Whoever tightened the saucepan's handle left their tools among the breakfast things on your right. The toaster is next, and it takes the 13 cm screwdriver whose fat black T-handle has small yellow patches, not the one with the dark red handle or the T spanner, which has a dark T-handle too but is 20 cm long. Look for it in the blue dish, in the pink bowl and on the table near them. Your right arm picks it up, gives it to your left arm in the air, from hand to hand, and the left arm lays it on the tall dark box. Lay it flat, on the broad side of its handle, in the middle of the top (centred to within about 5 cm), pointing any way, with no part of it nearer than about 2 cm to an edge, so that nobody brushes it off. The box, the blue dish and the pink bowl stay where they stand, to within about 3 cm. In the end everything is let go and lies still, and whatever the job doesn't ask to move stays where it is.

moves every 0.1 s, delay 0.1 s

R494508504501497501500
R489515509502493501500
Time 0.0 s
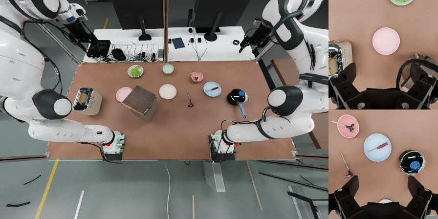C569 R646636405500600498599500489087e638593291 L380621399499600502600501502088e374590287

R479529517504487502489
R470540522505482503489
R459553528506477505480
R452561531507473506490
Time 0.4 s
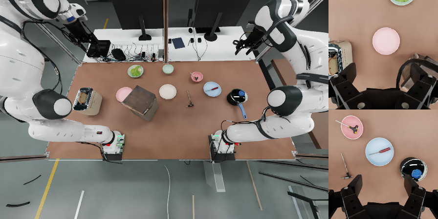C569 R642644411499600502600500501076e637593292 L380621399499600502600501502088e374590287

R448566533508470506480
R447569535509469506488
R446569535509468506479
R446568536509468507489
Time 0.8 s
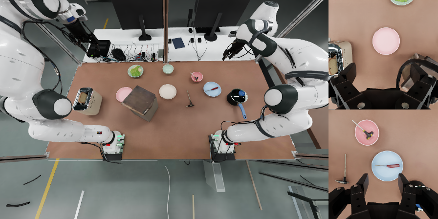C569 R627664422493599509595504531056e636594296 L380621399499600502600501502088e374590287

R447568536509468507479
R449568536509468507489
R450570536510468506479
R451572535510468506489
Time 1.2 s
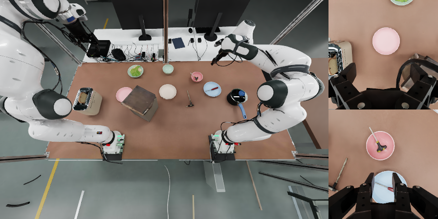C569 R612686432484598514579505561034e634598306 L380621399499600502600501502088e374590287

R454572532509470506488
R458571529508471506500
R466562524507478505500
R473552522505484505500
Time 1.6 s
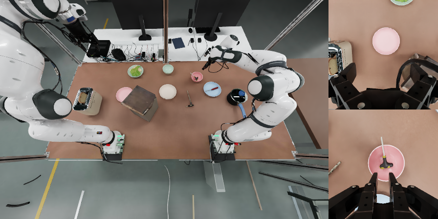C569 R599710440475596515556502583022e632606318 L380621399499600502600501502088e374590287

R481537518504491504500
R485525515503496504500
R490511512502498503500
R493501509501499503500
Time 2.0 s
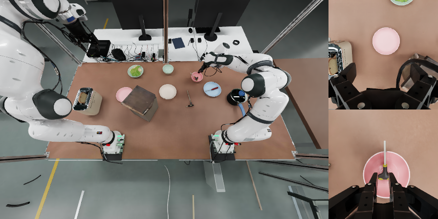C569 R594724443472595515547500588022e631612326 L380621399499600502600501502088e374590287

R495495507501499503500
R496493506501500503500
R496494505
R496495504
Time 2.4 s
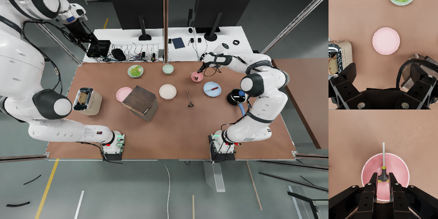C569 R593724445472595515547500588022e631613327 L380621399499600502600501502088e374590287

R497496503
R498498502
hold
hold
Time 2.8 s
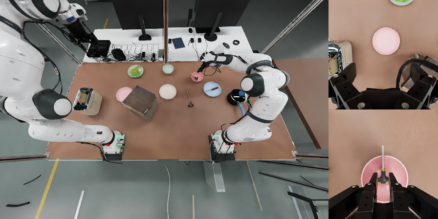C569 R593723446470594516547500588022e631613327 L380621399499600502600501502088e374590287

hold
hold
hold
hold
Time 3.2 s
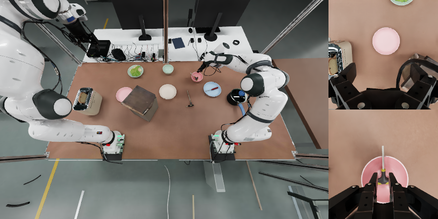C569 R592723446470594516547500588022e631614328 L380621399499600502600501502088e374590287

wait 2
R497509501
R495518503
R490531505
R487539508
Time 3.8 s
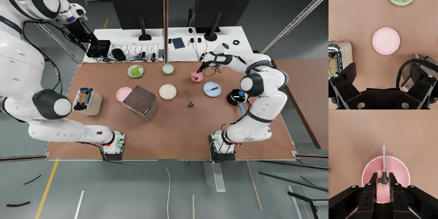C569 R592726445469594515547501588022e631615329 L380621399499600502600501502088e374590287

R488534510
R489532511
R490527511
R490523510503500499500
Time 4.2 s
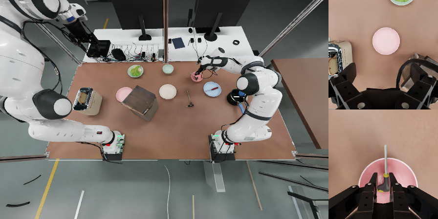C569 R589736446469594513547503588022e630620333 L380621399499600502600501502088e374590287

R491520509503500499500
R492514508503500498500
R494512507503500498500
R495510507503500498500
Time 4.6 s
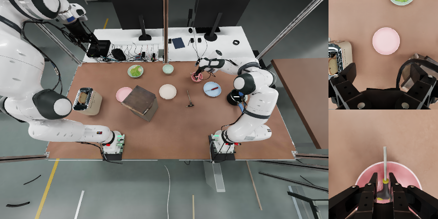C569 R587742447468594514547503588022e629624336 L380621399499600502600501502088e374590287

R496509506502500498500
R496510506
R496510506502500498500
R496511506503500498500
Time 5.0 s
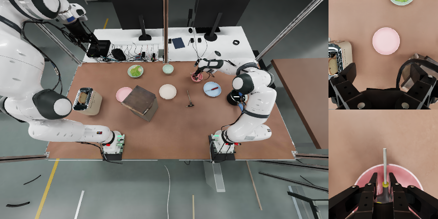C569 R586745448468594514546503589022e629626337 L380621399499600502600501502088e374590287

R496508505503500498500
R497506505503500498500
R498503504502500498500
R498501504502500498500
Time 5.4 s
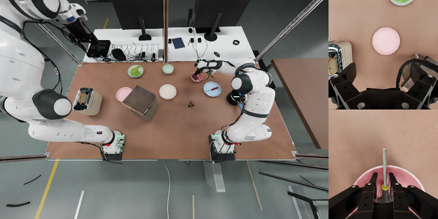C569 R585747449468594514547503588022e629627338 L380621399499600502600501502088e374590287

R498500504502500498500
R499501503502500498500
R499501502
R501502502
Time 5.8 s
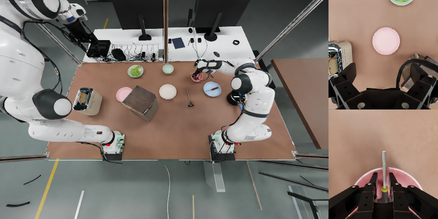C569 R584746449468594515546502589022e628628338 L380621399499600502600501502088e374590287

R502502501
R503501500
R503501500
R502500499
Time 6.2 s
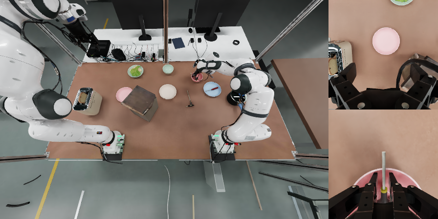C569 R584747450469594516546501589022e627628338 L380621399499600502600501502088e374590287

hold
hold
hold
R500500499500501500477
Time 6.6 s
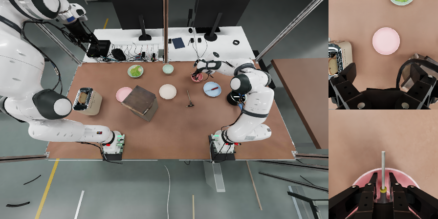C569 R585747450470594516546500589022e627628338 L380621399499600502600501502088e374590287

R500500499500501500477
R500500499500500500478
R500500498500500500494
R500500498500500500494
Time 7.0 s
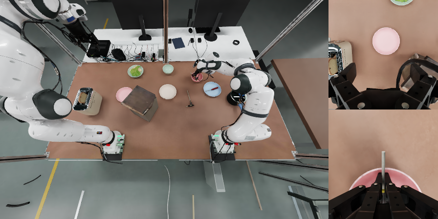C569 R585747450470594516547500588006e627628338 L380621399499600502600501502088e374590287

R500500498500500500494
hold
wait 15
R503490497 L506501499500498500500
R507481496 L513503497499495499500
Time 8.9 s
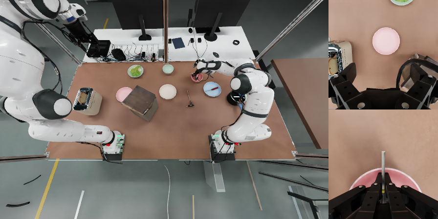C569 R585747450470594516547499588006e628627338 L380621399499600502600501502088e374590287

R512462493499501500494 L523506495498491498500
R518445493499502501494 L533507493498489498500
R520427489496511502494 L543510491497486496500
R520417485493520503494 L550511489497483496500
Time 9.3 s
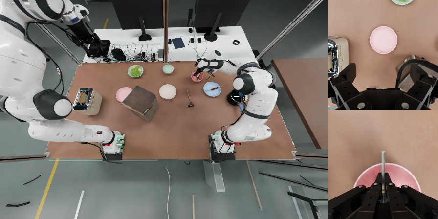C569 R587740447470594515548501588006e629622334 L386622398500600501600500510088e375590287

R512418478490529505494 L557513487496480495500
R504423474489533505494 L562514486496478495500
R492433470488536506494 L566515485496477494500
R483440468488537506494 L567515486497476494500
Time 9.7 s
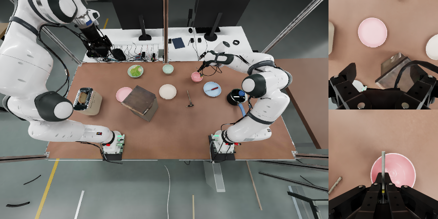C569 R591718441471595514570511571006e630610323 L402626395504600497596497529088e377590286

R473448465488538507494 L567515486497475494500
R467452464489538507494 L566515485496475494500
R462457463489538508494 L566515484496475494500
R459460462489538508494 L566515485496475494500
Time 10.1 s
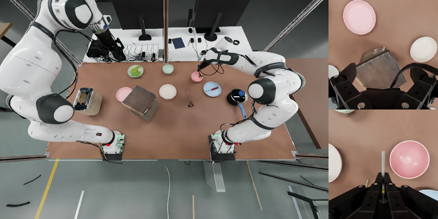C569 R584704430472595512590521537006e628602311 L422631391510599495585494552088e379590286

R457463462488538508494 L567515485496475494500
R456466462488538508494 L567515485496475494500
R455468463488538508494 L567515486496475494500
R454469464488538508494 L567516486496475494500
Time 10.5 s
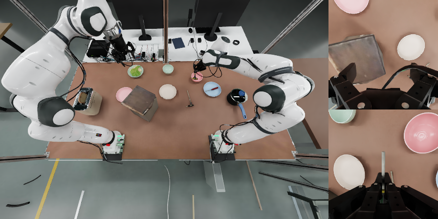C569 R571696417472595511596529496006e626597301 L442636386516599494569493572088e381590285

R453469464488537508494 L567516487495475494500
R453468464488537507494 L568516486495475494500
R452468464489537507494 L568516487495475494500
R452468464489537507494 L568516487495475494500
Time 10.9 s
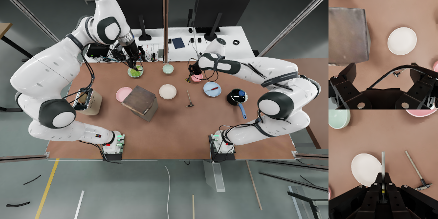C569 R558691405470595510584531455006e626594293 L462641382522597495548493587088e383591286

R453468464489537507494 L567517487495475494500
R453468465489537507494 L567517487495475493500
R453467466489537507494 L565519487495476493500
R453467466489537507494 L562520488495477494500
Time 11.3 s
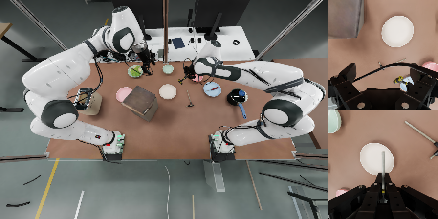C569 R544685392469595509558527423006e625592287 L482646378528596498524495597088e386592288

R454468467489536506494 L555521490495480495500
R455469469490535506494 L548522492496483496500
R460471473491530506494 L536523496497488497500
R464472478492526506494 L527524499499491498500
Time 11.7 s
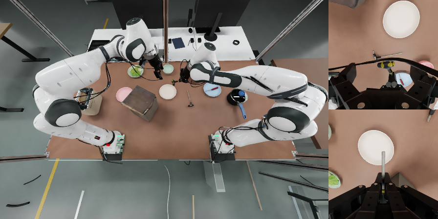C569 R531680380468594510524518405006e625591282 L498653374533594499505499600088e390593290

R472475486494520505494 L517521502500494500500
R478477492496516504494 L510518503501496500500
R484480499498509503494 L505510503
R488482503499505503494 L503505502
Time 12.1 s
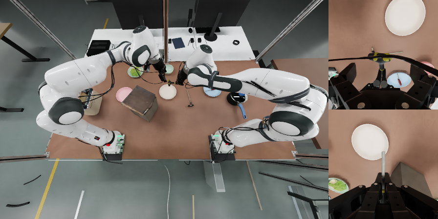C569 R524677373468594510503511401006e625591280 L503659374535594499500502600088e392594293

R490483506500502503494 L502501501
R491483506 L502499501
R491483506 L502499501
R491483506
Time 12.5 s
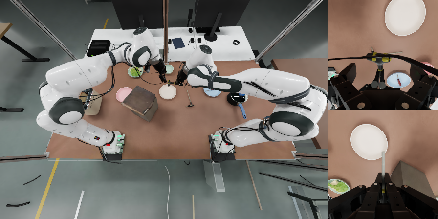C569 R523677372467594510500511401006e625591279 L504660374535594499499501600088e392594293

R492484506
R493488504
R496494502
R497499500
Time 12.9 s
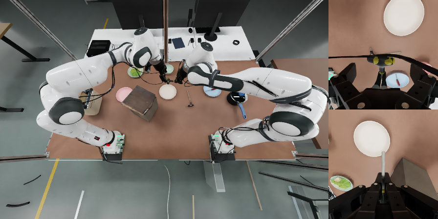C569 R522672374466593511500512401006e625591279 L504660374534594500498500600088e392594293

R498502499
R498503499
R498503500
R498503500
R498503500
R498503500
R498502500
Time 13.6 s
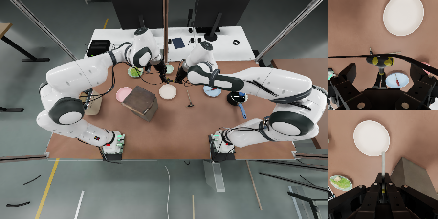C569 R522672374466593511500511401006e625591280 L504660374534594501498500600088e392594293

R498501501
hold
R499499501
R499499501
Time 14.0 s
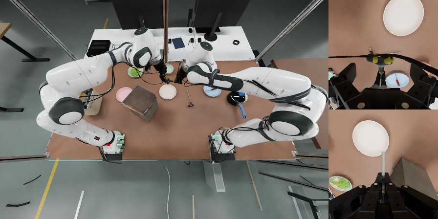C569 R521673374466593510499511401006e625591280 L504660374534594501498500600088e392594293

R499499501
R499499501
R499499501
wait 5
L502509499502501499500
L505516499503501498500
L506522498504502497500
L505519495504502498500
L504517493503502498500
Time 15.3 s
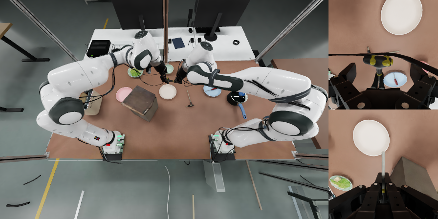C569 R521673374465593511499511401006e625591280 L505663375536593503498497600088e392594293

L504513493502502499500
L503511493502503499500
L503511493502503499500
L503511494502503499500
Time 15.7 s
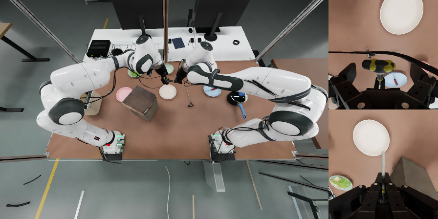C569 R521673374465593511500511401006e625591280 L507667375537593505498496600088e392594293

L503511494502502499500
L503511494
L502508494
L502506494
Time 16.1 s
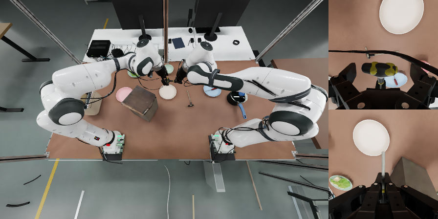C569 R521673374465593511500511401006e625591280 L507670374538592506498495600088e392594293

L501503495
L501502496
L501502496
L501502496
L501502496
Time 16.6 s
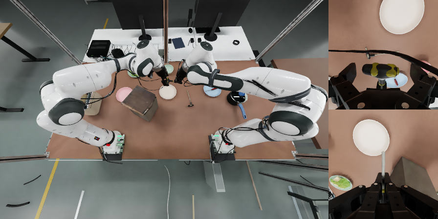C569 R521673374465593510500511401006e625591280 L508671374538592506498494600088e392594292

L500501497
L499500498
L499499499
hold
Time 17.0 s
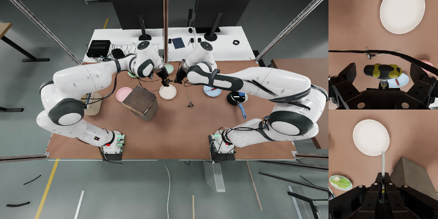C569 R521673374465593510500511401006e625591280 L508672373538592506500494600088e392594292

hold
hold
hold
hold
L500500500499500499460
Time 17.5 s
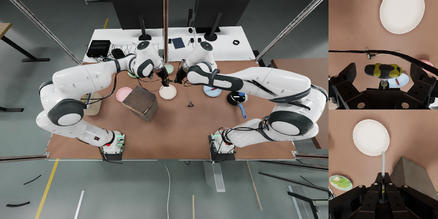C569 R521673374465593510500511401006e625591280 L508671373538592506500493600088e392594292

L500500500499500499460
L500500500499500499460
L500500500499500500460
L500500501500500500460
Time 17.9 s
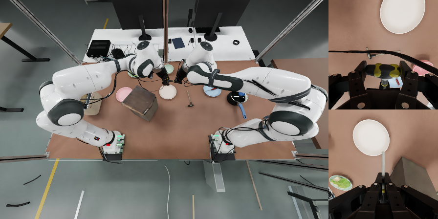C569 R521673374465593510500511401006e625591280 L508671373538592506500494600057e392594292

L500499501500500500460
L500499501500500500460
hold
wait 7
R501500500500500500534
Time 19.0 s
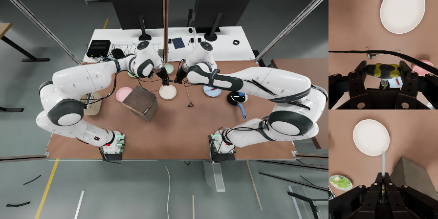C569 R521673374465593511500511401006e625591280 L508671373538592506500494600057e392594292

R501500500500500500534
R501500500500500499534
R501500500500500499522
R501500500500500499508
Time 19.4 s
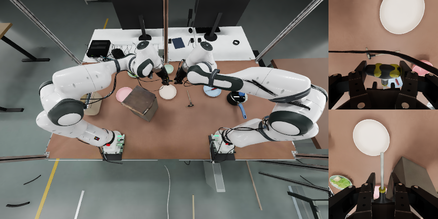C569 R521673374465593511500511401035e625591280 L508671373538592506500494600057e392594292

L501500498
L501500498
L501500498
L501500498
L501500498
L501500498
hold
R505490499
R508479498
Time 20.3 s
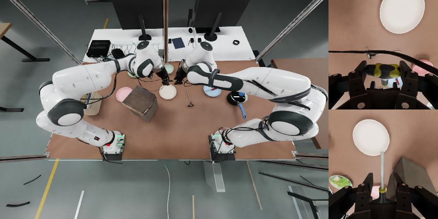C569 R521673374465593510500511401040e625591280 L508671373538592506500494600057e392594292

R519469498
R529462498
R532465498
R539470498501500500510 L492500497499501500490
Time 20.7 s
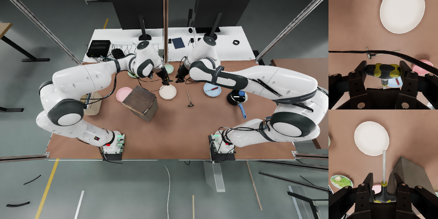C569 R525666374466594510499510401040e626591278 L508671373538592506500494600057e392594292

R543476499501500501510 L484500494499502499490
R545481499501499501510 L477499492
R549486498500499502511 L463500490500503499490
R550489497500499502510 L452500486500503499490
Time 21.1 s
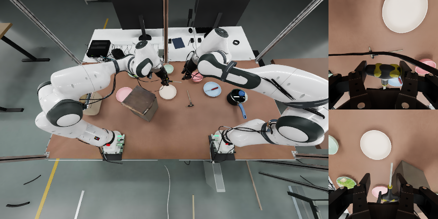C569 R536658376468594511499512401050e631590272 L506671371540592503502496600057e391593290

R549490496499500503509 L447500484500504500490
R548492495499500503511 L443500482500504500490
R546493495499500503510 L443500481500504500490
R546494495500499503510 L443501481500503499490
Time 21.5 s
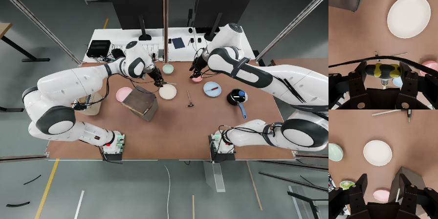C569 R551656378468594511499512401065e635590267 L494670367541591499508497600057e386591281

R533496494500499503500 L455502486
R533496494500499504510 L455502485501502499490
R535497494500499504510 L454502484501503499490
R540497496499499504510 L450502483500504499490
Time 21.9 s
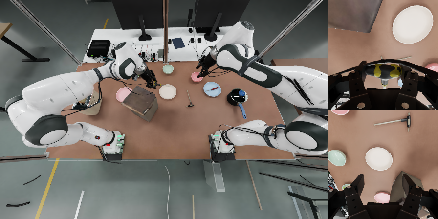C569 R562654379469594511499512401075e637590264 L482669363542591497512498599057e381589272

R533497495499499504500 L458502487
R531496495500500504507 L456502486500502499490
R530497495500500504507 L455502485500503498490
R533497495500499504507 L451503483500504498490
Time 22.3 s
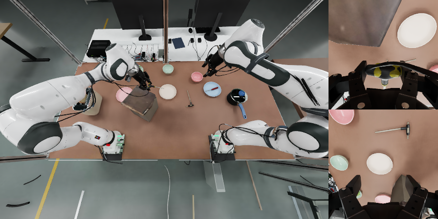C569 R573654381469594511499511401083e639590261 L470669359543590494517499599057e377589264

R527497494500499504500 L459503487
R523497494500499504500 L458505485500502498490
R519498494500499503500 L457507484500502498490
R519498494500499503500 L452509482499503498490
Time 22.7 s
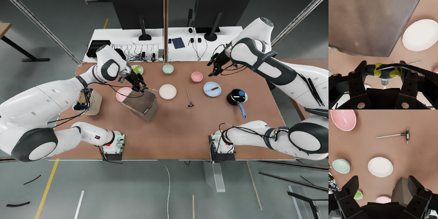C569 R582653382468594511499511401087e641591260 L459669355544590491521499598057e373590257

R515498494500499503500 L460508486
R510499493500499503500 L460512486
R505499492501499503500 L461517485
R501499492501499503500 L457522484501500499490
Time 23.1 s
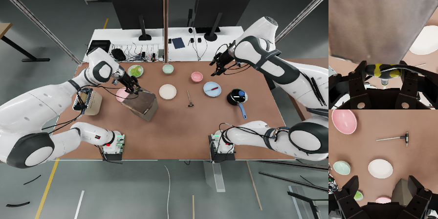C569 R586653382468594510499511401087e641591259 L448672352544589489524500597057e370591251

R500499492501499503500 L464518487
R500499492501499503500 L471524489
R500499493501500503500 L478528491
R500499496 L482532494
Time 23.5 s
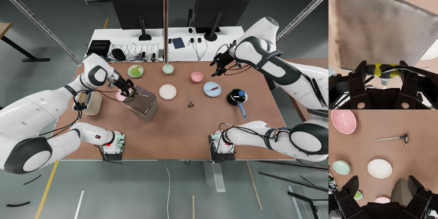C569 R586653381467594510500511401087e642591258 L439677348545588488525501597057e368593246

L485531497
R498500501 L488524500
R498501503 L491520501
R498501503 L493517503
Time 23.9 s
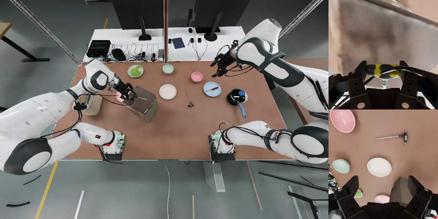C569 R587652379466593511499511401087e642591256 L436685346544589487526501597057e368593246

R498500503 L495515503
R498500502 L495515504
R498500502 L496515504
R498500502 L497515504
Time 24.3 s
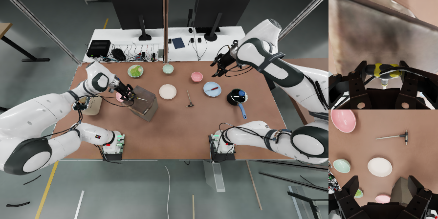C569 R587653380465593512499512401087e642591256 L435688346545588488526501597057e368593246

R498500502 L497516504
R498500502 L498514505
R498500502 L498512505
R498500502 L499509505
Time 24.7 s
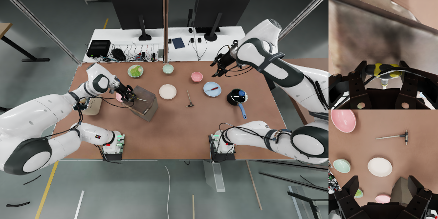C569 R587653380465593512499512401087e642591256 L435690345545588488525500597057e368593246

R498500502 L499508505
R499500502 L499508505
R499500502 L499508505
R500500502 L500507504
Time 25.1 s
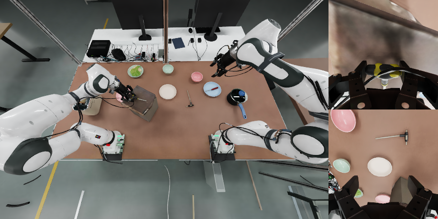C569 R586653380465593511499512401087e642591256 L435691346545588489525500597057e368593246

L500505503
L501503502
hold
hold
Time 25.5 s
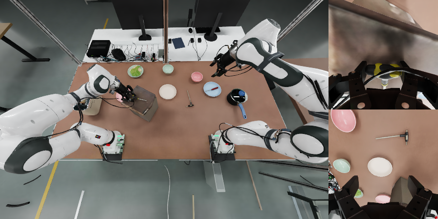C569 R586653380465593511499512401087e642591256 L434692347545589490524499597057e368593246

hold
hold
hold
L501501500500500501532
L500501500499500500532
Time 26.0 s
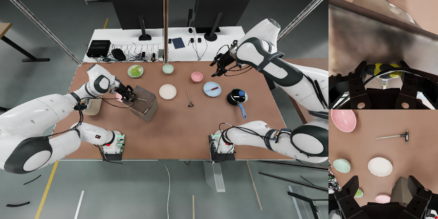C569 R586653380465593511499512401087e642591256 L434692347545589490524499597057e368593247

L500501500499500500532
L500501500499500500524
L499498500500500500512
L499495500
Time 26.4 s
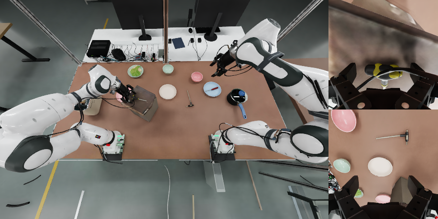C569 R586653380465593511499512401087e642591256 L435694347545589489524500597088e368592248

L499494500
L499495500
L499496499
L498497498
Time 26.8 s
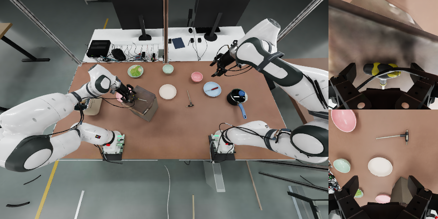C569 R586653380465593511499512401087e642591256 L435693347545589489524500597088e369592248

L498498497
L498498497
L498486497
L497474497
L492455499
L485442502
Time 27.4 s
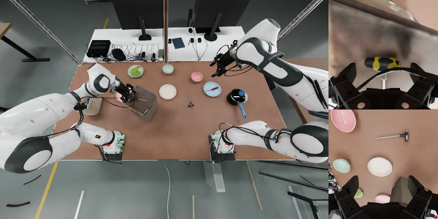C569 R586653380465593511499512401087e642591256 L436689347546588489525499597088e368593246

L475440505
L469443506500498503500
L470457506500498504500
L473469506499498504500
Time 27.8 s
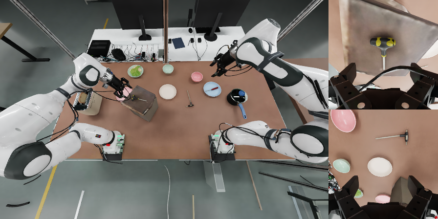C569 R586653380465593511499512401087e642591256 L431671347548587489526498597088e367595241

L482484505499498504500
L488495504498498504500
L491501502498499504500
L492504502498499504500
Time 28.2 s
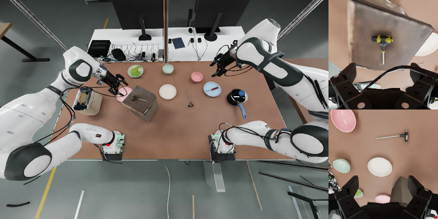C569 R586653380465593511499512401087e642591256 L428664348548587490525497597088e367596239

L492504502498499504500
L492504503499498504500
L494503503499499503500
L497502503
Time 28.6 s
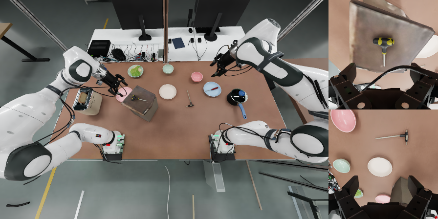C569 R586653380465593511499512401087e642591256 L426665348546588490525498597088e367596239

L499501502
L500501502
L501501502
hold
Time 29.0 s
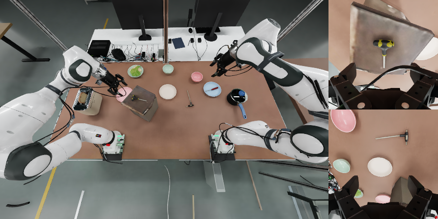C569 R586653380465593511499512401087e642591256 L425665348545589490524499597088e367595239

hold
hold
hold
hold
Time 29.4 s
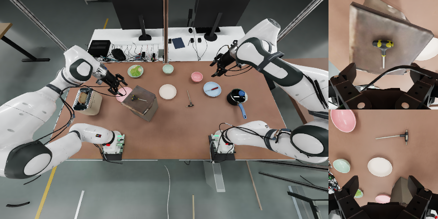C569 R586653380465593511499512401087e642591256 L426665349545589489524499597088e367595240

hold
hold
hold
hold
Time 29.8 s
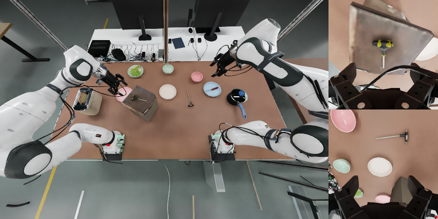C569 R586653380465593511499512401087e642591256 L426665349545589489524499597088e367595240

hold
hold
hold
hold
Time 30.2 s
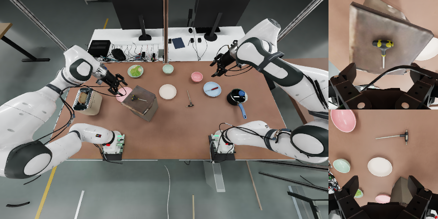C569 R586653380465593511499512401087e642591256 L426665349545589489524499597088e367595240

hold
hold
hold
hold
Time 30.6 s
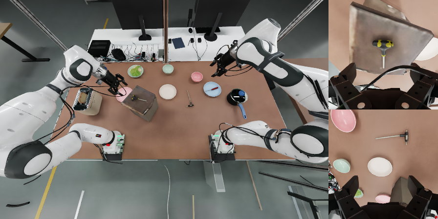C569 R586653380465593511499512401087e642591256 L426665349545589489524499597088e367595240

done
